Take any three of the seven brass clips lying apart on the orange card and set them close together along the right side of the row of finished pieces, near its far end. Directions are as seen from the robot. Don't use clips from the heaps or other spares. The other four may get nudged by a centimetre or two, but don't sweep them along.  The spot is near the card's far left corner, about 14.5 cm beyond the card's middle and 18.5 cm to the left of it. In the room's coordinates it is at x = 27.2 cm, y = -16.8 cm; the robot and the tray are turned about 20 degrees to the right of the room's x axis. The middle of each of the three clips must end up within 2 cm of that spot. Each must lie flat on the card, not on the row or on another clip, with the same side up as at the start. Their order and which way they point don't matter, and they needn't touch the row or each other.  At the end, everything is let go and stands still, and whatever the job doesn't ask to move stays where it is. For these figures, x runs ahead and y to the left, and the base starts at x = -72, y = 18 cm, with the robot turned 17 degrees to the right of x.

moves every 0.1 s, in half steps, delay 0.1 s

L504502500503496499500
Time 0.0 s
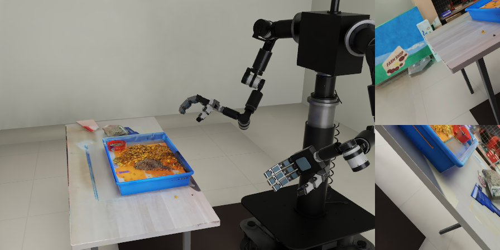C519 R512680811453577456557489418114e613639850 L607687612430531436433503574114e697638635 E500541

R502498494 L508502497505492498500
R502498494 L516506498512484496500
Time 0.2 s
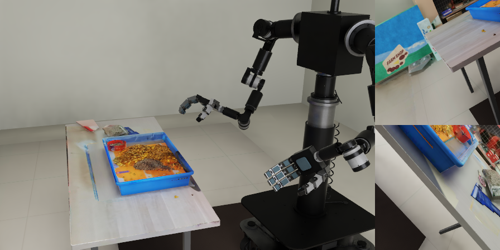C519 R512680811453577457557489418114e613639850 L608687612432533435431502573114e698638636 E500541

L524510499517478496500
L532512502524472495500
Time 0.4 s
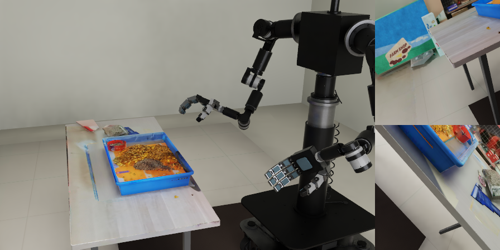C519 R512680811453577456557489418114e613639850 L611688612438539432426499567114e698639639 E500541

L538514503529464493500
L538512507532458492500e527504535
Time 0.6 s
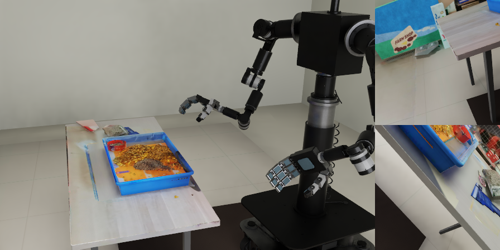C519 R512680811453577456557489418114e613639850 L614690612446546429419496559114e700639641 E500541

L538510512534454491500e532502537
L536502513539452490500
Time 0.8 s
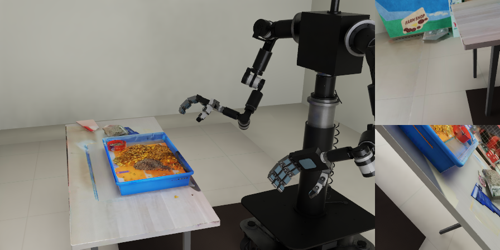C519 R512680811453577456557488418114e613639850 L618691613460557428410493544114e702640646 E500541

L531498515541448489500
L522492516540446488500
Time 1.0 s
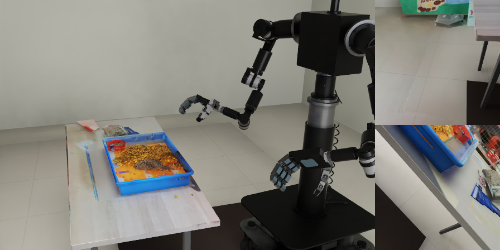C519 R512680811453577456557488418114e613639850 L623691615477569432403492525114e703640651 E500541

L516488518541446489500e518496544
L507482514541446489500e525496534
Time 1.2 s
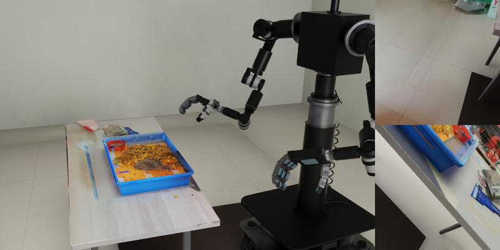C519 R512680811453577456557488418114e613639850 L625691617494580441400495503114e703639658 E500541

L503478508540448488500
L495472502540446488500
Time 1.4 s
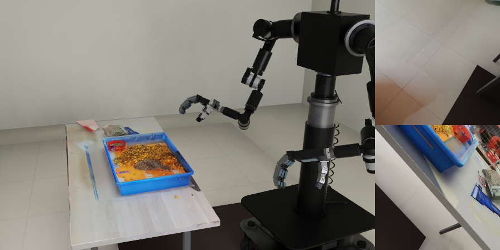C519 R512680811453577456557488418114e613639850 L626688619509589455402501482114e704639662 E500541

L487468499540446488500
L482466492540446488500e493496517
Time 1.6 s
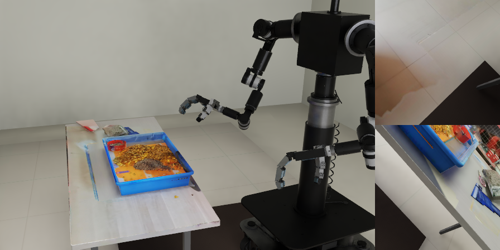C519 R512680811453577456557488418114e613639850 L625684619524595478410513459114e701638667 E500541

L477464488540448488500e500498504
L477464477535452489500
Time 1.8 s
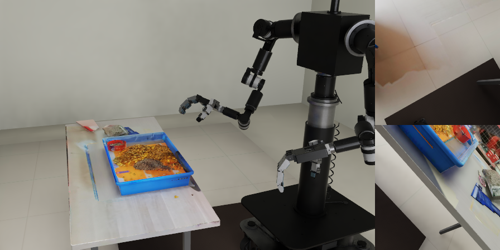C519 R512680811453577456557488418114e613639850 L623680619531595499420525445114e699638668 E500541

L473464471532452490500
L473468471530458491500e484502482
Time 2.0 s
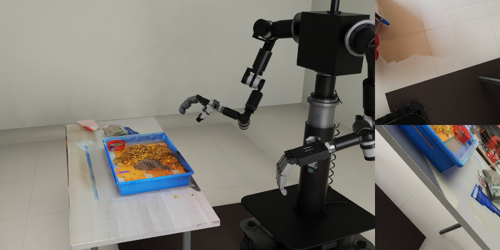C519 R512680811453577456557488418114e613639850 L620676616533593518433537436114e697638667 E500541

L476472468528462490500e488504471
L481476468521470491500
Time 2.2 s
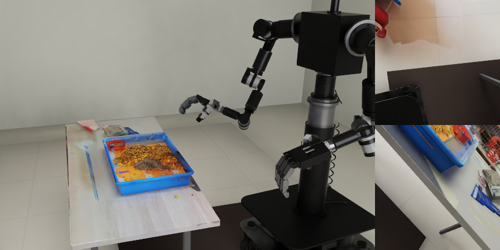C519 R512680811453577456557488418114e613639850 L618673614533588534445547432114e694638666 E500541

L482480471516476494500
L486488481512484496500e502504475
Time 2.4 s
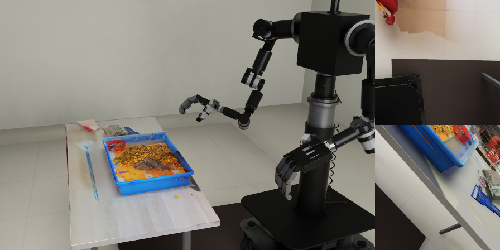C519 R512680811453577456557488418114e613639850 L615671611531585543452553430114e693638663 E500541

L493494486507490499500e522506474
L499498491
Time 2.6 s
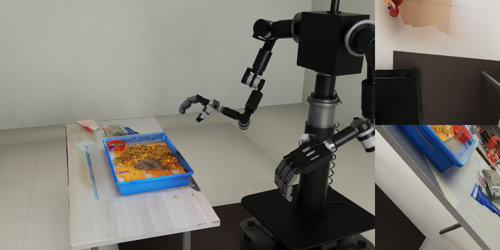C519 R512680811453577456557488418114e613639850 L614670610530583547455556430114e693639661 E500541

L500500496
hold
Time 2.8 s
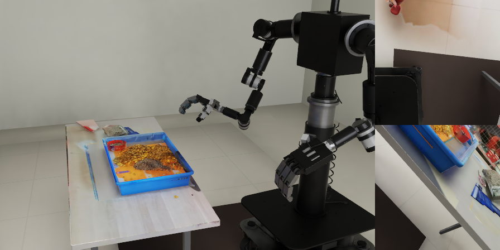C519 R512680811453577456557488418114e613639850 L614670609530583547455556430114e694639660 E500541

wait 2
B505499495
B510498490
B515497487
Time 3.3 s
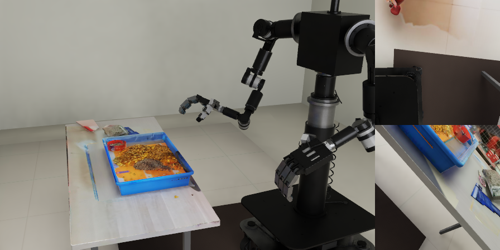C519 R511680811453577456556488418114e613639850 L614670609530583547455556430114e693639660 E500541

B518496484
B519496482
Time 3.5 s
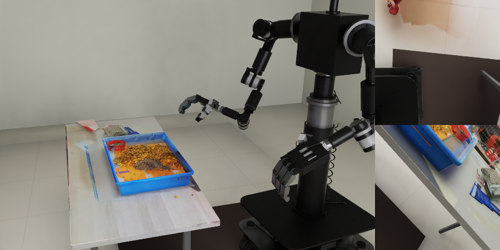C519 R510680812452577457556488418114e612639851 L610670610530583546454556430114e691639659 E500541

B518496482
B518496482
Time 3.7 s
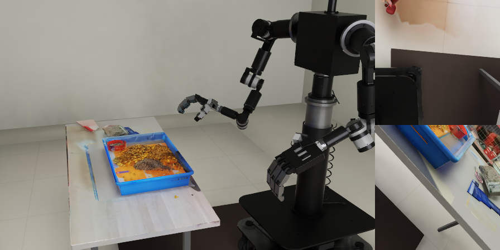C519 R508680815451577458554488417114e611639851 L604670610531583546453555431114e686639658 E500541

B518496482
B519496482
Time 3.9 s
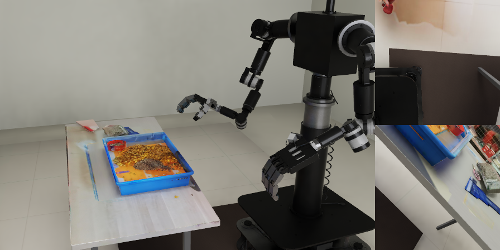C519 R507680817451577459553488416114e610639852 L600670611532583545452555432114e682639658 E500541

B519496482
B519495482
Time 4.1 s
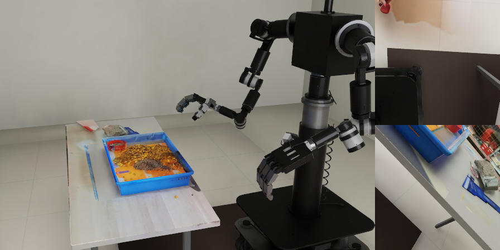C519 R506680819450577459551488415114e609639852 L595670612533583545451555433114e678639657 E500541

B519495482
B518495482
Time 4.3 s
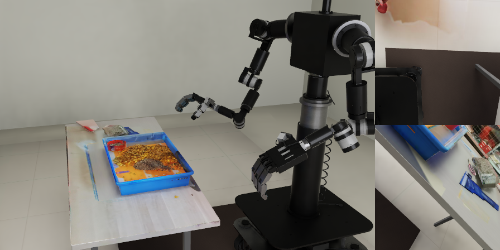C519 R505680821450577460550488414114e609639853 L592670612533583544450555433114e675639657 E500541

B518496482
B518496482
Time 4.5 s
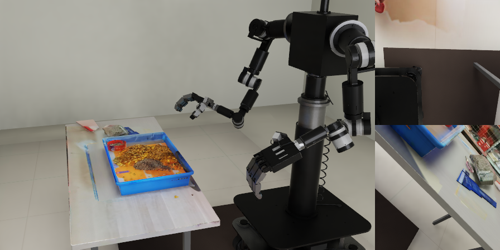C519 R503680824449577461548488413114e608639853 L586670613534583544449555435114e670639656 E500541

B519496482
B519496482
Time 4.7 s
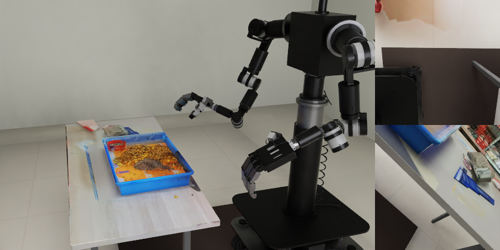C519 R502680826448577462547488413114e607639854 L581670614535583543448555435114e666639656 E500541

B519495482
B519495482
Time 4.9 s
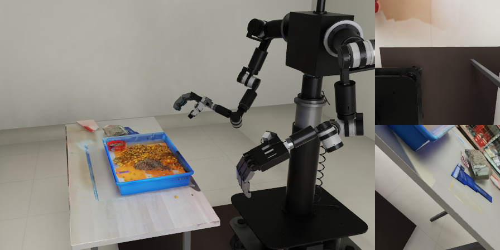C519 R501680828447577463546488412114e606639855 L576670615536583543447555436114e662639656 E500541

B519495482
B519496482
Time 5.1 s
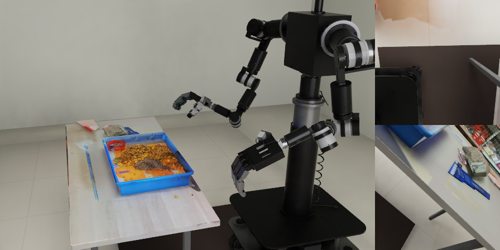C519 R499680831447577464544488411114e605639855 L572670617536583542446555437114e658639655 E500541

B519496482
B518496481
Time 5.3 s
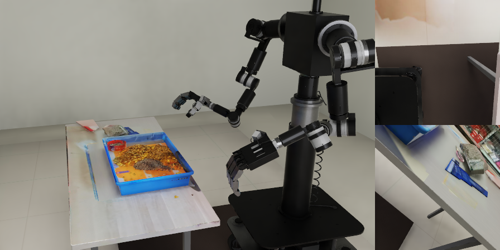C519 R498680833446577464543488410114e604639856 L567670618537583541445555438114e654639655 E500541

B518496482
B518496482
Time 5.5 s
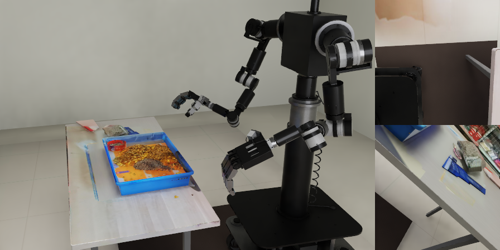C519 R497680836446577465541488410114e604639857 L562670619538583541444555439114e650639655 E500541

B519496482
B519496482
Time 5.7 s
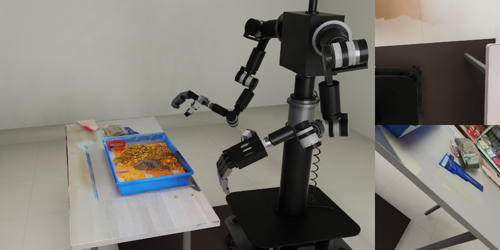C519 R496680837445577466540488409114e603639857 L559670620538583540443555440114e647639655 E500541

B519496482
B519495481
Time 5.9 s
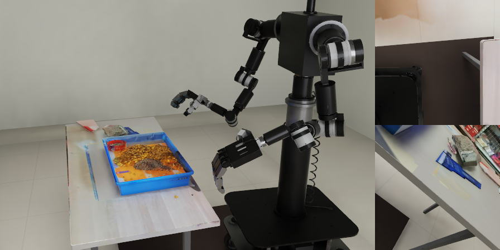C519 R495680840445577467539488409114e602639858 L554670622539583540442555440114e643639655 E500541

B519495481
B519495482
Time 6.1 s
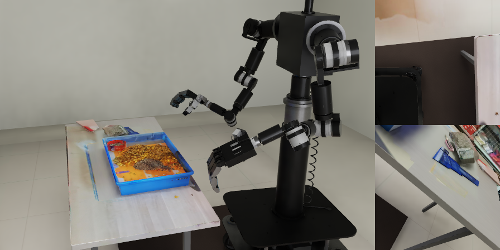C519 R494680843444577468537488408114e601639859 L549670624540583539441555442114e638639655 E500541

B519496482
B519496482
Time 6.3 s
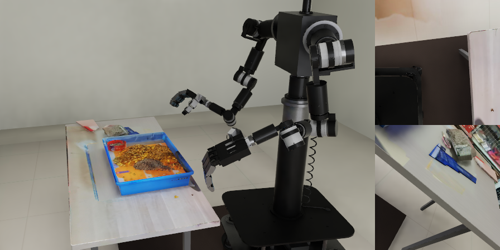C519 R493680845444577469535488407114e601639859 L544670625540583538440555443114e634639655 E500541

B518496482
B518496482
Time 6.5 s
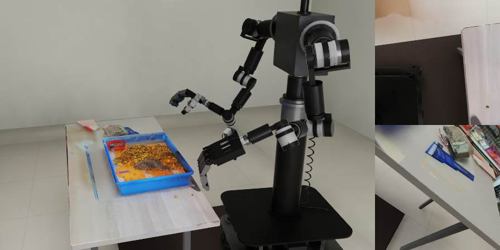C519 R492680847443577470534488407114e600639860 L541670626541583538439555443114e631639655 E500541

B518496482
B519496482
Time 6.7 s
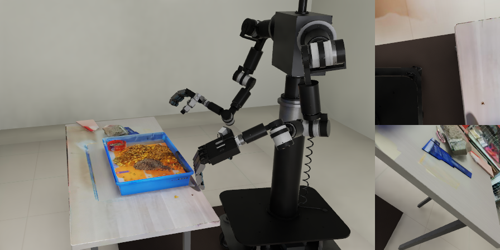C519 R491680850443577471533488406114e599639861 L536670628541583537438555444114e627639656 E500541

B519496482
B519496482
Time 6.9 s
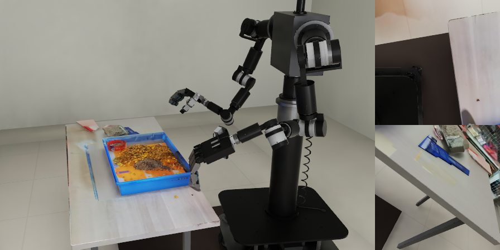C519 R490680853442577472531488406114e599639862 L531670630542583536437555446114e622639656 E500541

B519496482
B519496482
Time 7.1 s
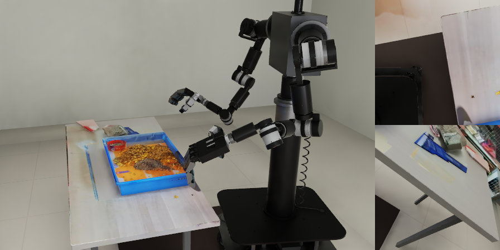C519 R490680855442577472530488405114e598639862 L527670632542583536436555446114e619639656 E500541

B519496481
B519496481
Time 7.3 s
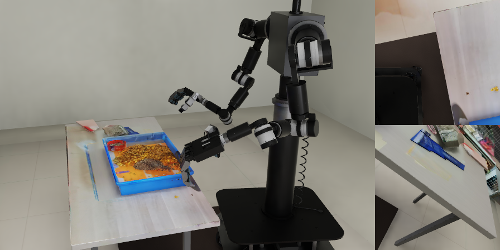C519 R489680858441577474528488405114e597639863 L522670634543583535435555448114e614639657 E500541

B519496481
B519495482
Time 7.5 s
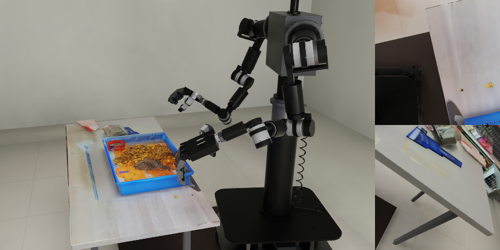C519 R488680860441577474527488404114e597639864 L519670636544583534435555448114e611639657 E500541

B519495482
B519495482
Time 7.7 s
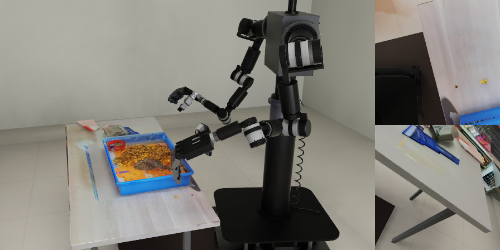C519 R487680863440577476525488404114e596639865 L513670638544583533434555450114e606639658 E500541

B519496482
B519496482
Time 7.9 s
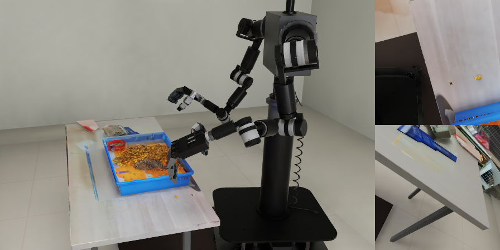C519 R487680865440577476524488403114e595639865 L510670640545583533433555451114e603639659 E500541

B518496482
B518496482
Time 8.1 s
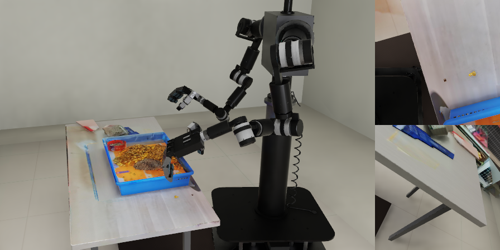C519 R486680868440577477522488403114e595639866 L505670643545583532432555452114e598639660 E500541

B518496482
B519496482
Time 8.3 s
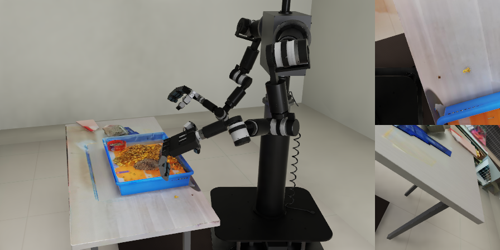C519 R485680871439577478520488403114e594639867 L501670645546583531431555453114e594639660 E500541

B519496482
B519496482
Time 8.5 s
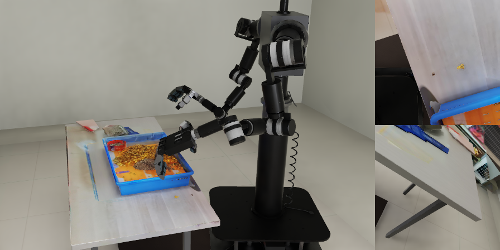C519 R485680873439577479519488402114e594639868 L497670647546583531431555454114e591639661 E500541

B519496482
B519496482
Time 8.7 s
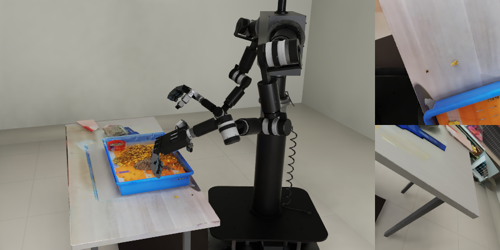C519 R485680875439577480517488402114e593639869 L493670649547583530430555455114e587639662 E500541

B519496482
B519496482
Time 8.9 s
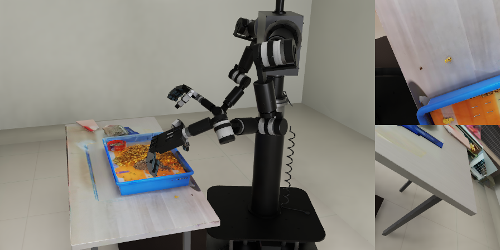C519 R484680878438577481515488402114e592639870 L488670652547583529429555456114e582639663 E500541

B519496482
B519496482
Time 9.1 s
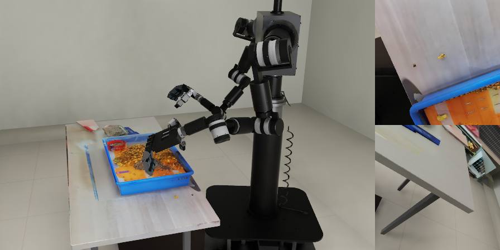C519 R484680880438577482514488402114e592639870 L485670654548583528429555457114e579639664 E500541

B519496482
B519496482
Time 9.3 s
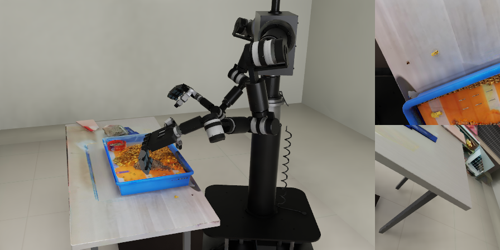C519 R483680883438577483513488401114e591639871 L481670657548583528428555458114e575639665 E500541

B519496481
B519496482
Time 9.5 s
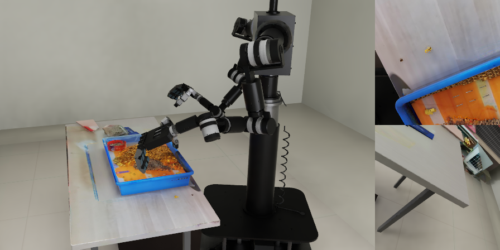C519 R483680886438577484511488401114e591639872 L477670660549583527427555460114e572639666 E500541

B519496482
B519496482
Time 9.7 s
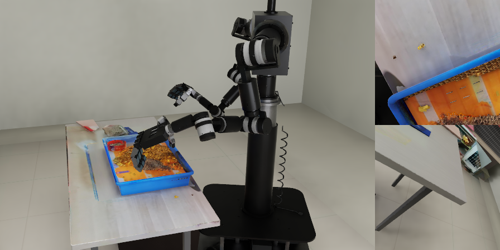C519 R483680888437577485509488401114e590639873 L473670662549583526427555461114e568639667 E500541

B519496482
B519496481
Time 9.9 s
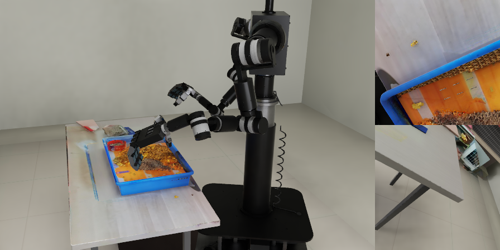C519 R482680891437577486508488401114e590639874 L469670665549583525426555462114e564639669 E500541

B519496482
B518496482
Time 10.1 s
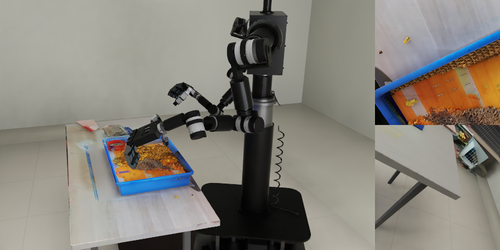C519 R482680894437577487506488401114e589639875 L465670668550583525425555463114e560639670 E500541

B518496482
B518496482
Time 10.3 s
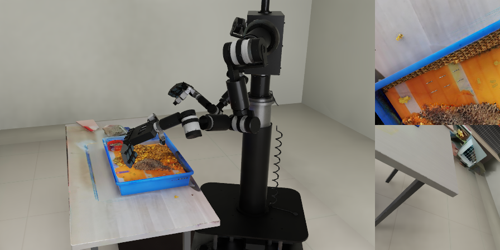C519 R482680896437577488505488401114e589639876 L462670671550583524425555464114e556639672 E500541

B519496482
B519496482
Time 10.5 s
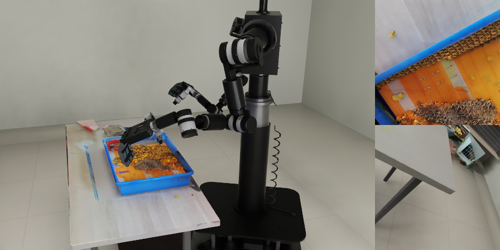C519 R482680899437577489503488401114e588639877 L458670674551583523424555466114e553639673 E500541

B519496481
B519496482
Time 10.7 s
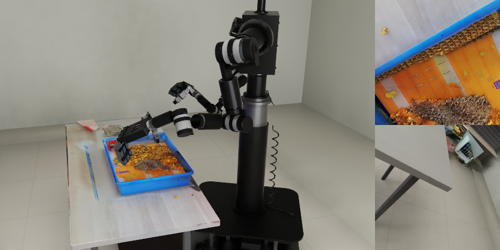C519 R482680902436577490501488401114e588639878 L454670677551583522424555467114e549639675 E500541

B519496481
B519496481
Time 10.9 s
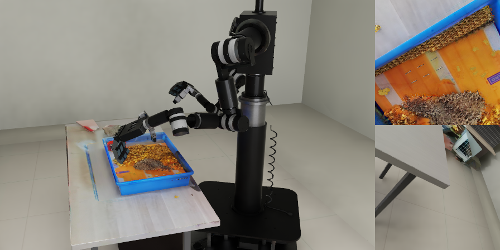C519 R482680904436577491500488401114e588639879 L451670680551583521423555468114e545639676 E500541

B519496482
B514497486
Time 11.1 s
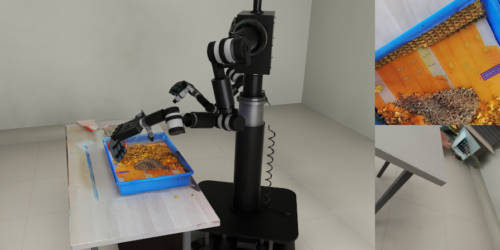C519 R482680907436577492498488401114e587639880 L447670684552583520423555469114e542639678 E500541

B509499491
hold
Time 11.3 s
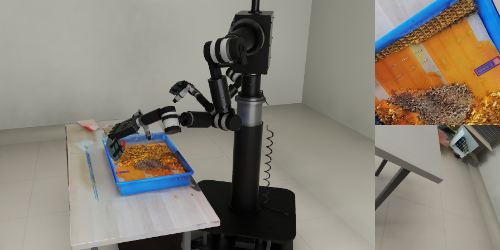C519 R482680909436577493497488401114e587639880 L444670686552583520422555470114e539639679 E500541

hold
hold
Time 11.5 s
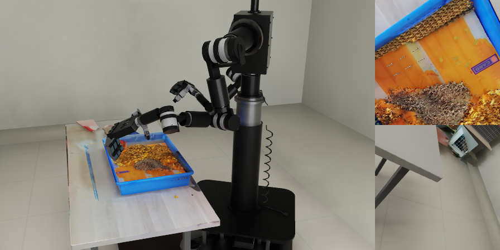C519 R483680910436577494496488401114e587639880 L443670687552583519422555471114e537639680 E500541

hold
hold
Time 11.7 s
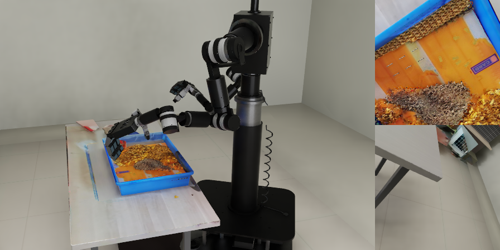C519 R483680910436577494496488401114e587639880 L443670687552583519422555471114e537639680 E500541

L504504501500498500500
L506508500502496500500
L513516503508492498500e537502474
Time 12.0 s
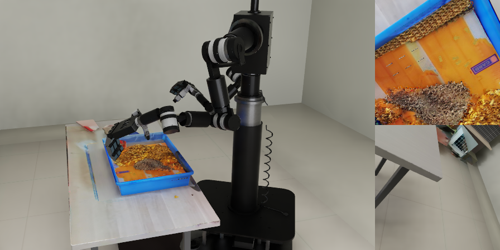C519 R483680910436577494496488401114e587639880 L443670687552583520422556470114e538639680 E500541

L520524505510490498500e554502468
L525532502510490498500
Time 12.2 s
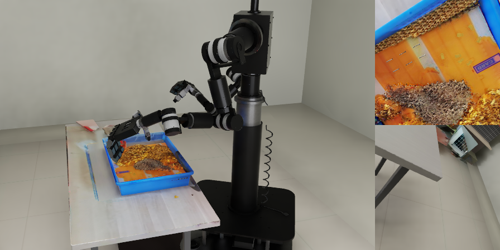C519 R483680910436577494496488401114e587639880 L445673688552582525424557469114e544639678 E500541

L524532504512486497500
L524532504514486496500e552494486
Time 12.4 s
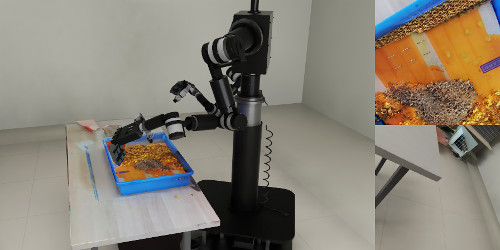C519 R483680910436577494496488401114e587639880 L447676688551580530426559468114e547639677 E500541

L524532504514486498500e557494471
L522534496510488497500
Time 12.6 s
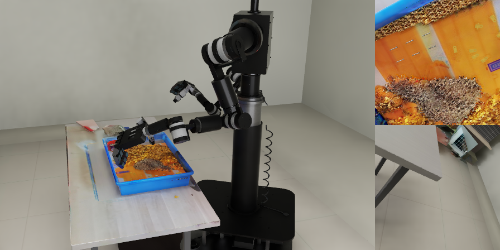C519 R483680910436577494496488401114e587639880 L450680689550578538428562467114e554638676 E500541

L515530494510490497500
L506522492506496498500e522498465
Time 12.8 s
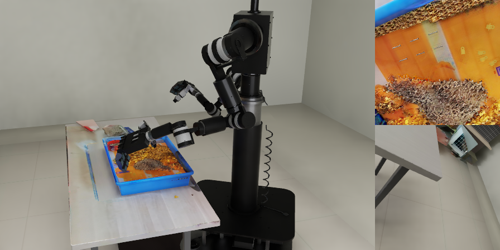C519 R483680910436577494496488401114e587639880 L452683688549576543430564467114e557637674 E500541

L502514491e518500450
L500506492
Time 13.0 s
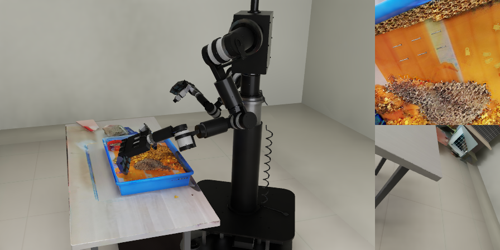C519 R483680910436577494496488401114e587639880 L452685688549575544431564467114e558637672 E500541

hold
hold
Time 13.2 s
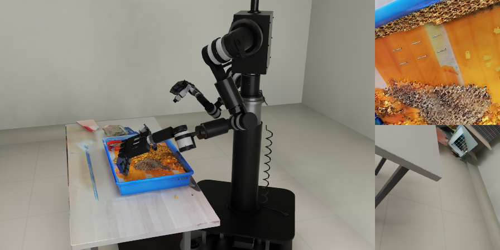C519 R483680910436577494496488401114e587639880 L452685687550575544431564467114e559637669 E500541

hold
L500506500501498502500
L498510501
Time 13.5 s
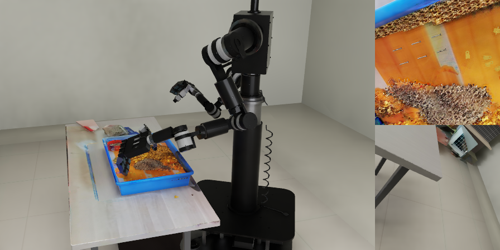C519 R483680910436577494496488401114e587639880 L452686687549576543430564467114e559637670 E500541

L498512499
L499512496500498500500e510498468
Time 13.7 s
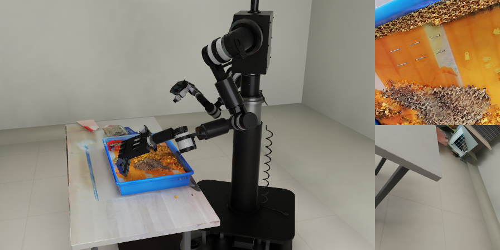C519 R483680910436577494496488401114e587639880 L452687687549576544431564467114e559637669 E500541

L499508496e513496462
L500508494
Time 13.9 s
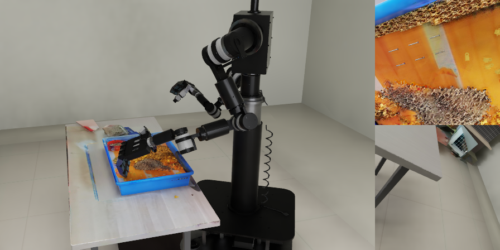C519 R483680910436577494496488401114e587639880 L452688687548575545431564467114e560637667 E500541

L500504494
L500502492
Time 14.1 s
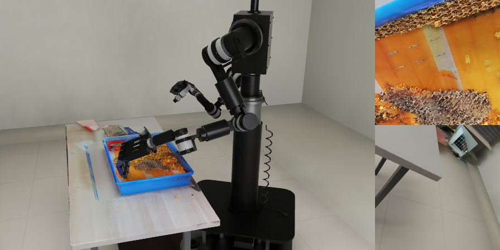C519 R483680910436577494496488401114e587639880 L452689686548576544431564467114e560637665 E500541

L499500488
L500500484e506496466
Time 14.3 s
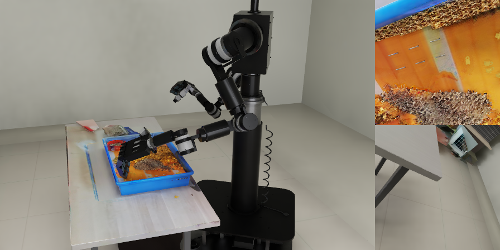C519 R483680910436577494496488401114e587639880 L452689685548575545431564467114e560637664 E500541

L501500479e505496457
L500502475
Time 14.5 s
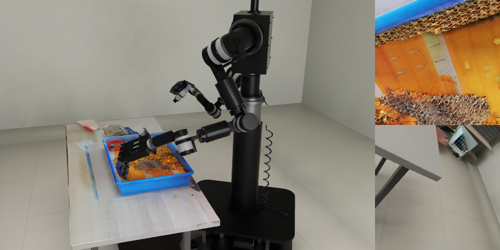C519 R483680910436577494496488401114e587639880 L452689683548576544431564466114e560636660 E500541

L499502480
L499500482
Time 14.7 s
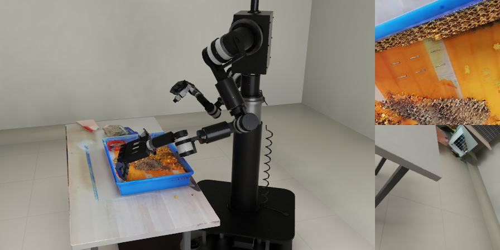C519 R483680910436577494496488401114e587639880 L451689681548575545431564467114e560636657 E500541

L500500485
L501500489e505494472
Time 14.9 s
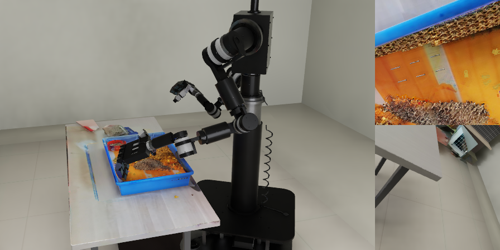C519 R483680910436577494496488401114e587639880 L451689679548575545431564467114e560636656 E500541

L500500492e505494470
L500500494
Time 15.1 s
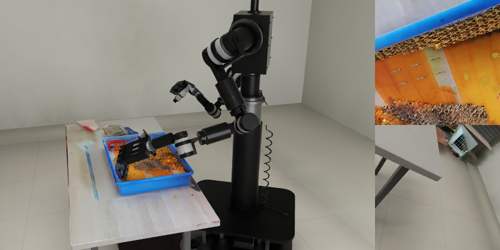C519 R483680910436577494496488401114e587639880 L451689678548575545431564467114e561635653 E500541

hold
hold
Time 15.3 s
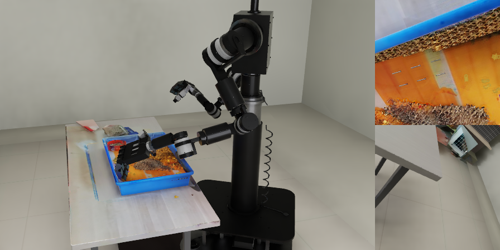C519 R483680910436577494496488401114e587639880 L451689678548575545431564467114e561635652 E500541

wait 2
L501494502
L501488504
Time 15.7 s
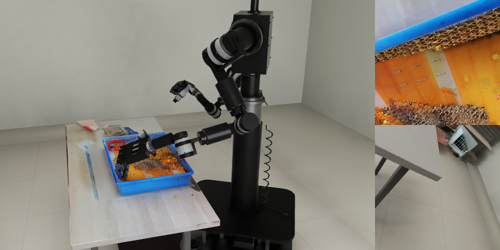C519 R483680910436577494496488401114e587639880 L451688678548575545431564467114e561635652 E500541

L510482506500508500500
L519476508500516500500
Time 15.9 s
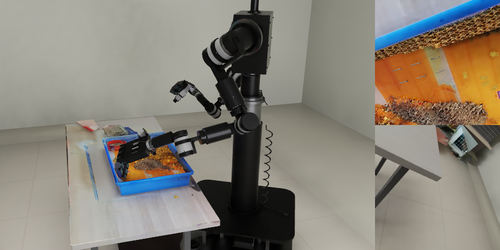C519 R483680910436577494496488401114e587639880 L452687679549575543430564468114e561635651 E500541

L525478510500522500500e500486446
L532484512500524500500e500484444
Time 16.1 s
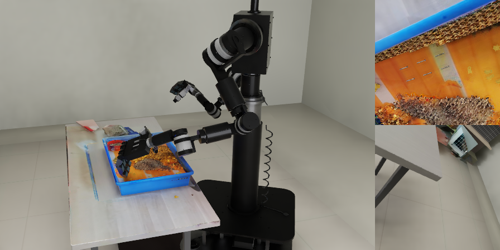C519 R483680910436577494496488401114e587639880 L455684679552575540428564474114e561634646 E500541

L535490514500524500500
L535494516500524500500
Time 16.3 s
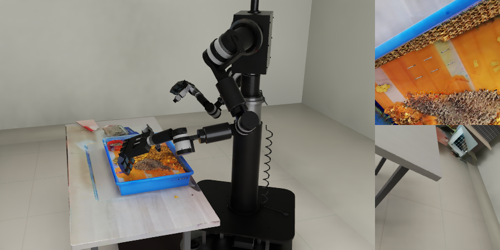C519 R483680910436577494496488401114e587639880 L459683681556576534425564480114e561632641 E500541

L527504509500520500500
L522512505502516499500
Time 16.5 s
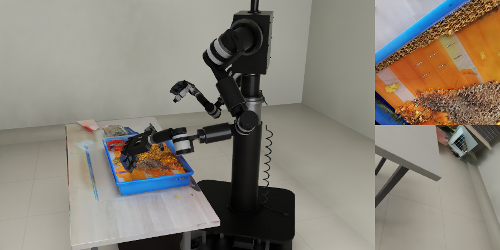C519 R483680910436577494496488401114e587639880 L461683682558576530424564485114e561632639 E500541

L510512497502510499500
L500510494
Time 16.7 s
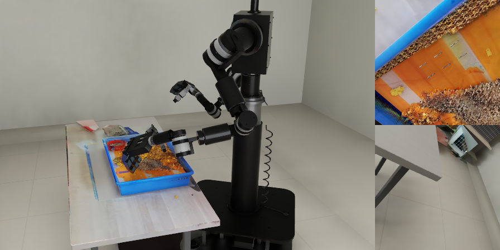C519 R483680910436577494496488401114e587639880 L463684682559576528424564490114e560632638 E500541

L498506494
hold
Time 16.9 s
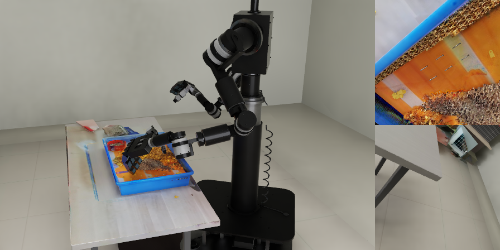C519 R483680910436577494496488401114e587639880 L463685681560575527424564490114e559632638 E500541

hold
hold
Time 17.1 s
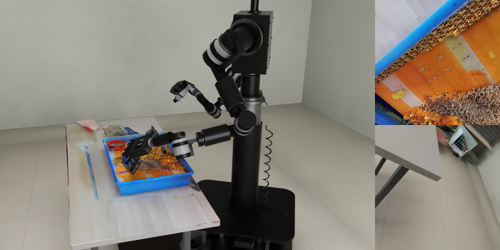C519 R483680910436577494496488401114e587639880 L463685681560575527424564490114e559632638 E500541

L501506502
L501512502498498499500
L498512501
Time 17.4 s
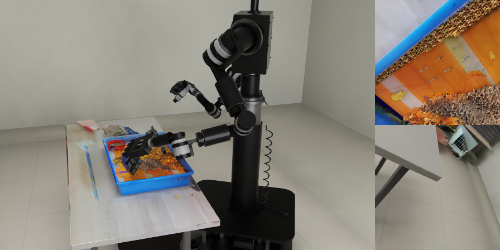C519 R483680910436577494496488401114e587639880 L463686682560575527424564490114e559632638 E500541

L498512499
L497510497
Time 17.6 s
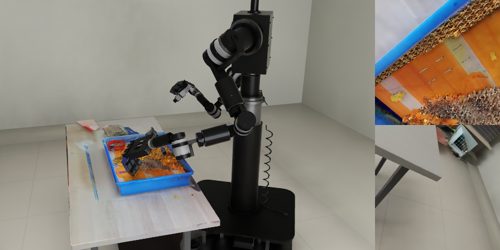C519 R483680910436577494496488401114e587639880 L463688681560575527424564489114e559632638 E500541

L499506496
L499502496
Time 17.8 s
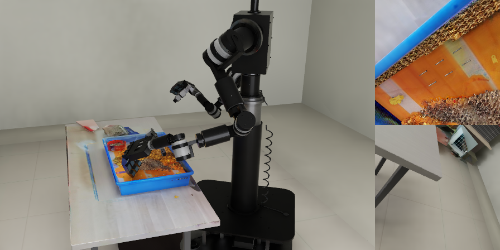C519 R483680910436577494496488401114e587639880 L463689681560575527424564489114e559632639 E500541

L498502494
L495502489
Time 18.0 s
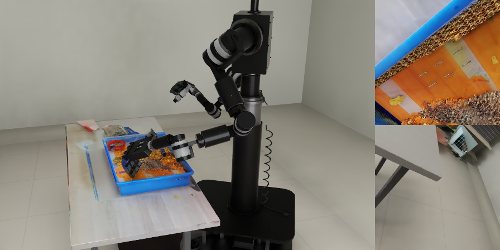C519 R483680910436577494496488401114e587639880 L463689681560575528424564489114e558632638 E500541

L494500485
L493500479
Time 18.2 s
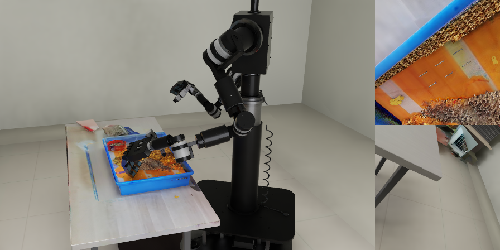C519 R483680910436577494496488401114e587639880 L462689680560575528424564490114e558632638 E500541

L492500477
L493500479
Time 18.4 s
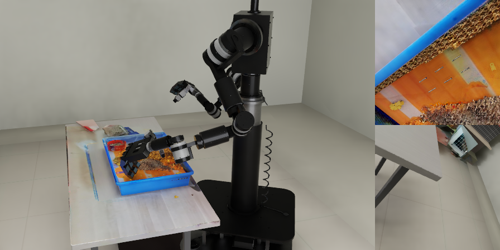C519 R483680910436577494496488401114e587639880 L461689677560575527424564489114e556632637 E500541

L493500479
L494500483
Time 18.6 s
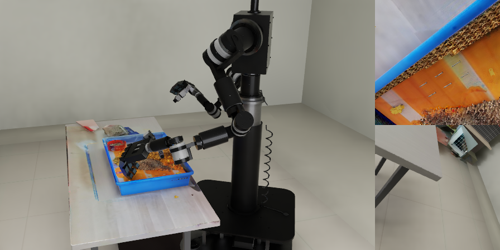C519 R483680910436577494496488401114e587639880 L460689675560575528424564489114e556632636 E500541

L496500485
L497500488e495492481
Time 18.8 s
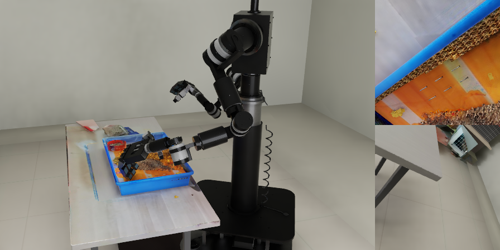C519 R483680910436577494496488401114e587639880 L460689673560575528424564489114e555632635 E500541

L496500491e497492480
L498500492
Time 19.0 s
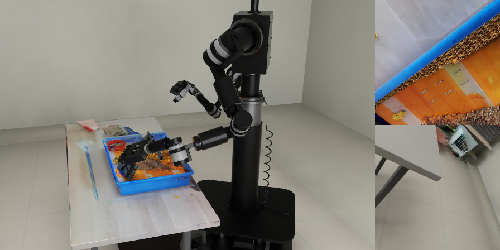C519 R483680910436577494496488401114e587639880 L459689672560575527424564489114e554631633 E500541

L499500496
hold
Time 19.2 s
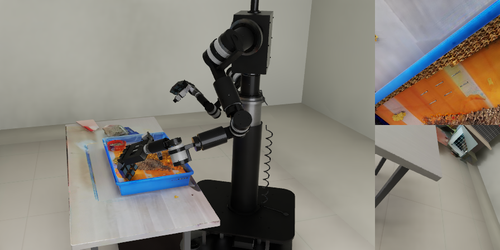C519 R483680910436577494496488401114e587639880 L459689671560575527424564489114e554631633 E500541

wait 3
L501494502
L502486506
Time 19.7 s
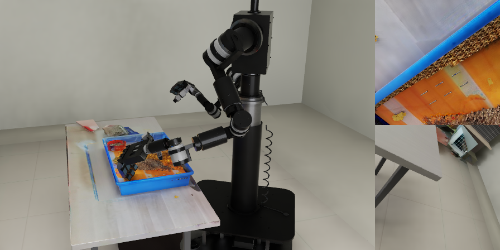C519 R483680910436577494496488401114e587639880 L459688672560575528424564489114e554631632 E500541

L502480524500496500500
L502478539500492500500
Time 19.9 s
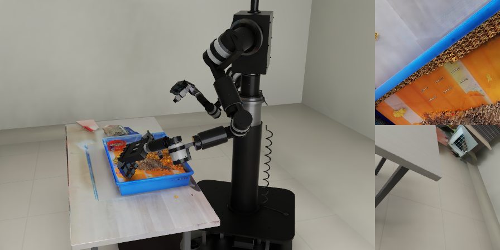C519 R483680910436577494496488401114e587639880 L459686673560575528424564489114e555630632 E500541

L501484553500492500500
L502488564500490500500
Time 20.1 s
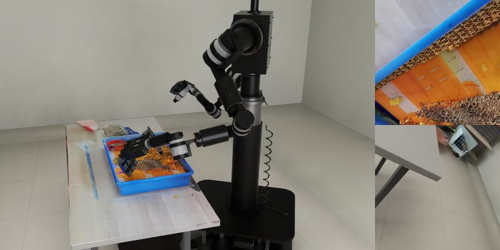C519 R483680910436577494496488401114e587639880 L459684679559575531425565486114e558631635 E500541

L501490568498488501500
L499494568499490502500
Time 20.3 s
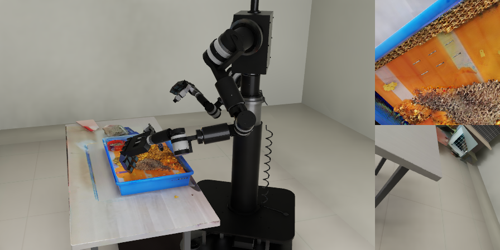C519 R483680910436577494496488401114e587639880 L460683685558575533426565484114e560631637 E500541

L499498568501490502500
L500500570500488500500
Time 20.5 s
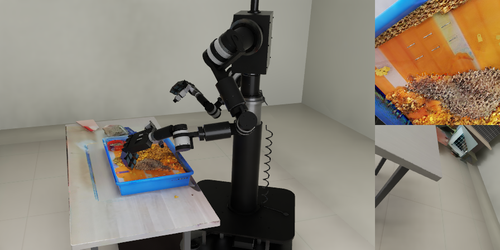C519 R483680910436577494496488401114e587639880 L460682694556575536426564480114e563633645 E500541

L499506558500490500500e513512592
L497512544500492500500e509508582
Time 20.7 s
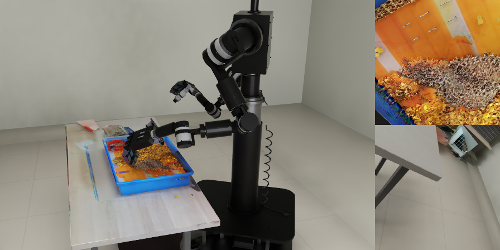C519 R483680910436577494496488401114e587639880 L460683701554575537427564477114e564634654 E500541

L497512519
L497512497
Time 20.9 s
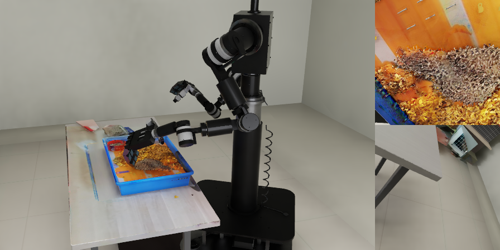C519 R483680910436577494496488401114e587639880 L459684704554575539427564476114e565635659 E500541

L498508494
hold
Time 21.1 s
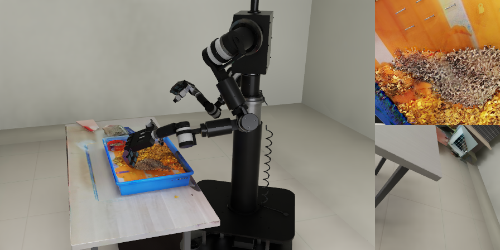C519 R483680910436577494496488401114e587639880 L459685703553575539427564476114e565635659 E500541

hold
hold
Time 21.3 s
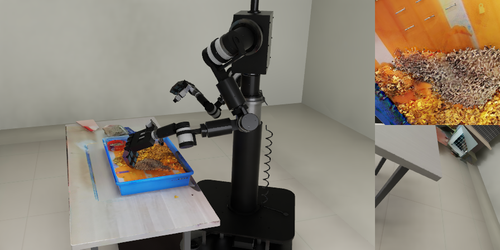C519 R483680910436577494496488401114e587639880 L459685703553575539427564476114e564635658 E500541

hold
L498506499
L496512499
L496514499
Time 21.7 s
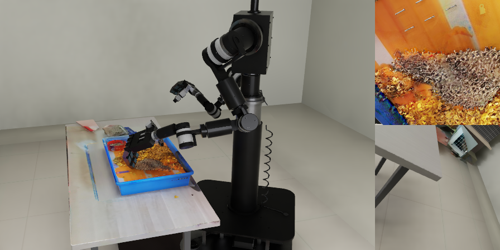C519 R483680910436577494496488401114e587639880 L459687703554575538427564476114e564635658 E500541

L495514497
L497510497
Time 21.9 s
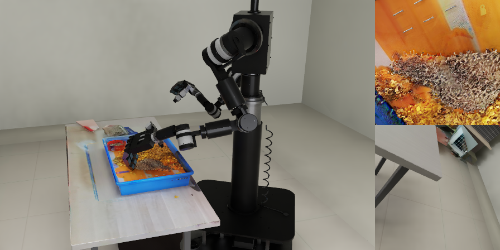C519 R483680910436577494496488401114e587639880 L458688702554575538427564476114e564635657 E500541

L499506496
L498504494
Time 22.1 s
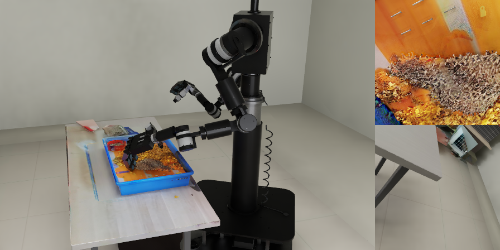C519 R483680910436577494496488401114e587639880 L458689702553575539427564476114e563635657 E500541

L497502490
L498500484
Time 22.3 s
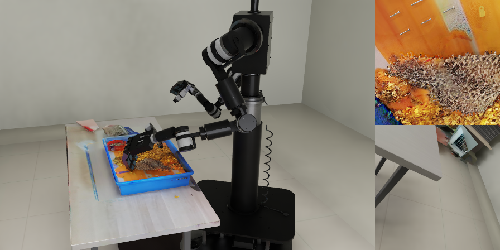C519 R483680910436577494496488401114e587639880 L458689702554575539427565476114e563635656 E500541

L497500480
L497502472
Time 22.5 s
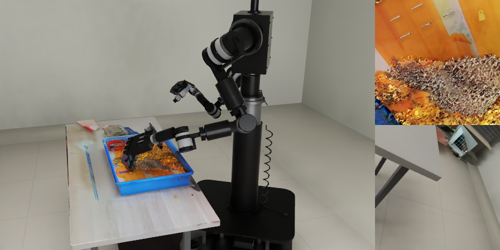C519 R483680910436577494496488401114e587639880 L457689700553575539427564476114e563635654 E500541

L496500468
L495500466
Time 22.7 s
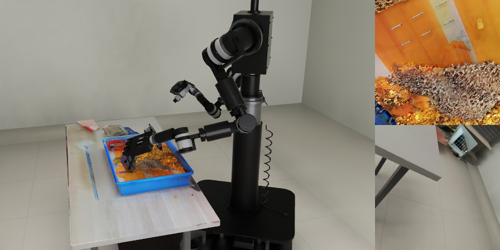C519 R483680910436577494496488401114e587639880 L457689697553575539427564476114e562635653 E500541

L495502466
L495500466e493500489
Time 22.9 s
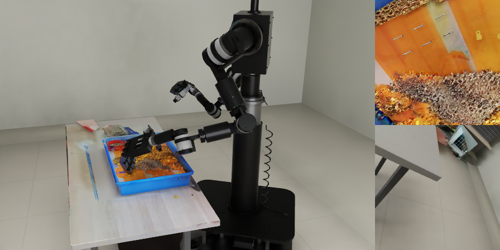C519 R483680910436577494496488401114e587639880 L456689694553575539427564476114e562634650 E500541

L495500464e494500491
L495500466
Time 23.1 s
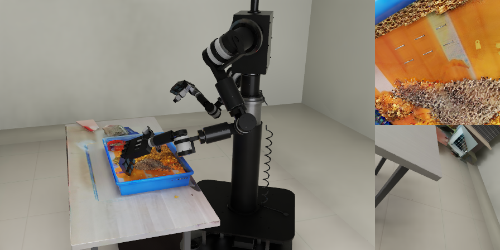C519 R483680910436577494496488401114e588639880 L456689690554575539427564476114e561634649 E500541

L493500467
L494500469
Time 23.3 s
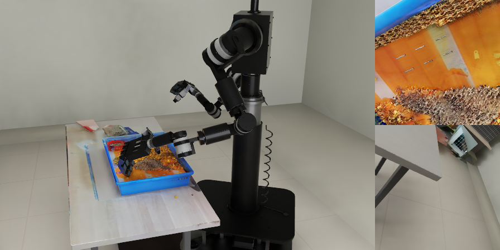C519 R483680910436577494496488401114e588639880 L455689686553575539427564476114e560634647 E500541

L497500472
L498500478
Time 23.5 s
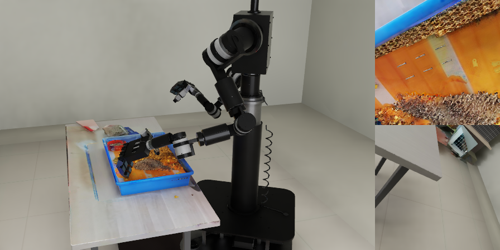C519 R483680910436577494496488401114e588639880 L455689683553575539427564476114e560634645 E500541

L497500480
L498500484
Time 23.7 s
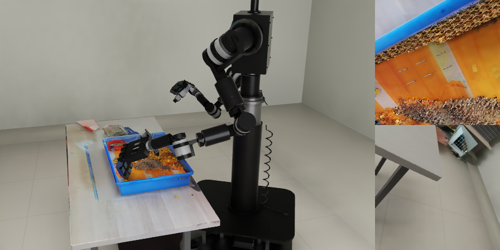C519 R483680910436577494496488401114e588639880 L454689680553575539427564476114e559634644 E500541

L499500488
L498500492
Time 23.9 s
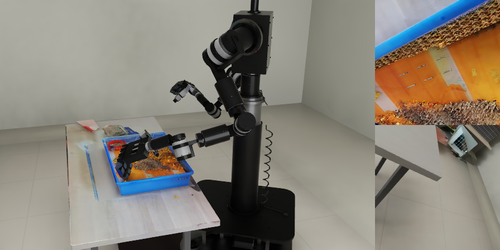C519 R483680910436577494496488401114e588639880 L454689679553575539427564476114e559634643 E500541

L498500494
hold
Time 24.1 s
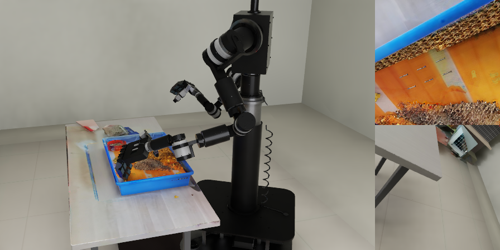C519 R483680910436577494496488401114e588639880 L454689678553575539427564476114e559633643 E500541

hold
hold
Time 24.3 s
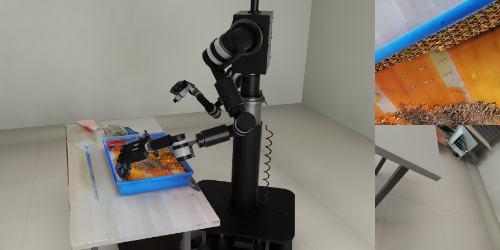C519 R483680910436577494496488401114e588639880 L454689678553575539427564476114e559633643 E500541

hold
L501494502
L501488504
L502480508494500502500
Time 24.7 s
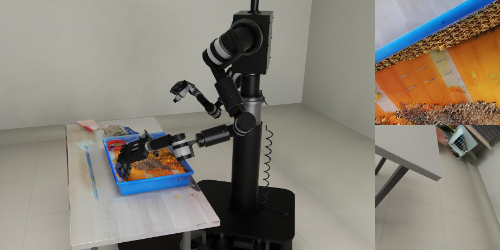C519 R483680910436577494496488401114e588639880 L454688678554575539427564476114e559633642 E500541

L503472512490500503500
L503468512486502504500
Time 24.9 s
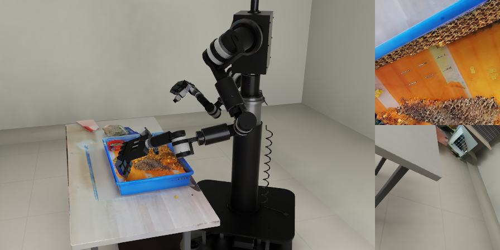C519 R483680910436577494496488401114e587639880 L454685680553576537427563475114e560633642 E500541

L503466512486502504500
L503466510486500502500
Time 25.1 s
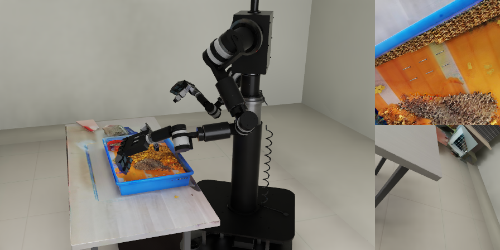C519 R483680910436577494496488401114e587639880 L454682681552578533426561472114e561633642 E500541

L503466510486500502500
L502468508486500504500e502514555
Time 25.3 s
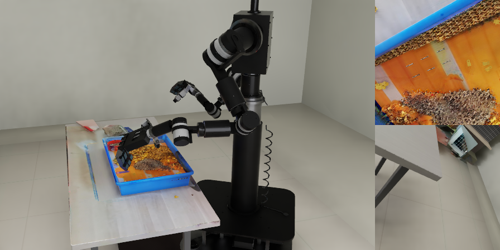C519 R483680910436577494496488401114e587639880 L455677683552581528426559468114e561634646 E500541

L502470508488500503500e499516566
L502478508494498502500
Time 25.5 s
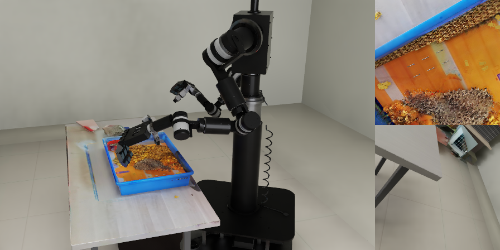C519 R483680910436577494496488401114e587639880 L455674683551582525425557466114e561635650 E500541

L501486504494500502500
L501494502
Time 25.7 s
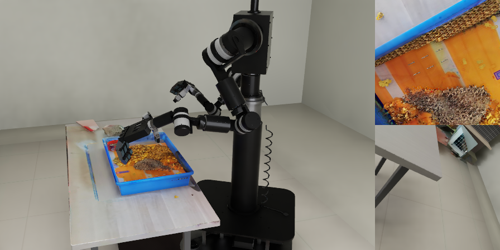C519 R483680910436577494496488401114e587639880 L456672684550583523424555465114e561635653 E500541

Le497504519
Le499504519
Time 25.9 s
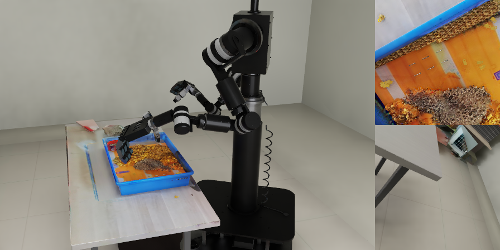C519 R483680910436577494496488401114e587639880 L455672684550584522424555464114e561635654 E500541

hold
hold
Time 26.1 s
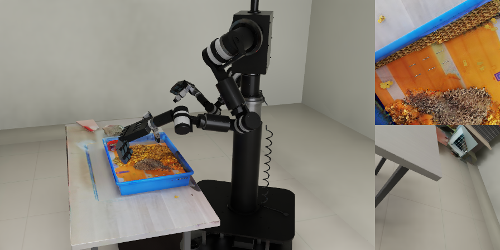C519 R483680910436577494496488401114e587639880 L455672684550584522424555464114e561636656 E500541

hold
hold
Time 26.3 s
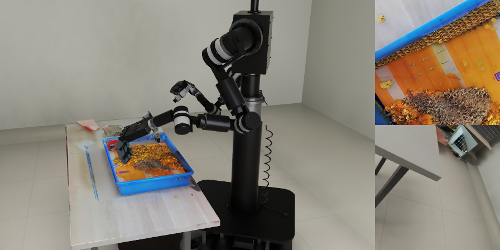C519 R483680910436577494496488401114e587639880 L455672684550584522424555464114e561636656 E500541

hold
hold
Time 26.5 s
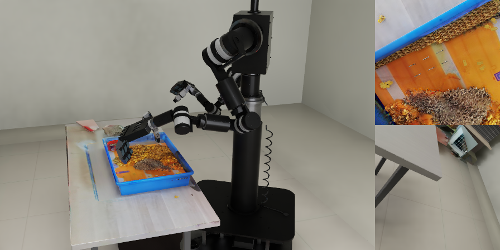C519 R483680910436577494496488401114e587639880 L455672684550584522424555464114e561636656 E500541

hold
hold
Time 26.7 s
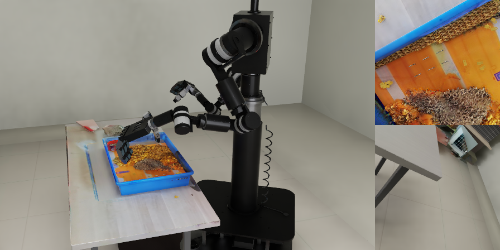C519 R483680910436577494496488401114e587639880 L455672684550584522424555464114e561636656 E500541

hold
hold
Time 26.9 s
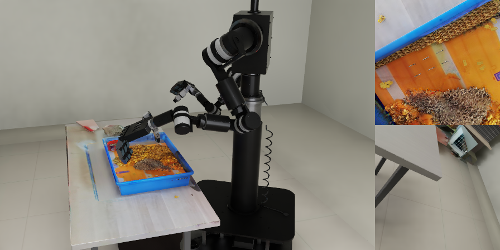C519 R483680910436577494496488401114e587639880 L455672684550584522424555464114e561636656 E500541

hold
hold
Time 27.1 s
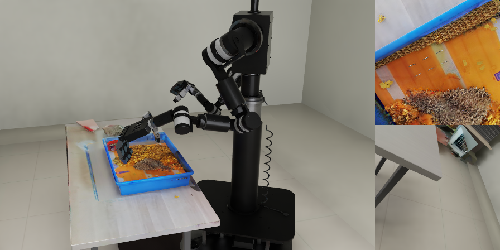C519 R483680910436577494496488401114e587639880 L455672684550584522424555464114e561636656 E500541

hold
hold
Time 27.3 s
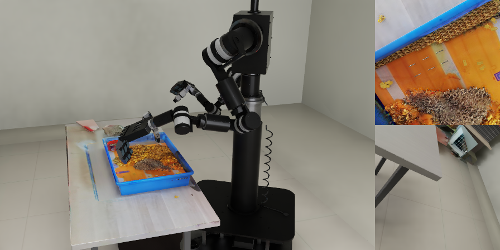C519 R483680910436577494496488401114e587639880 L455672684550584522424555464114e561636656 E500541

done
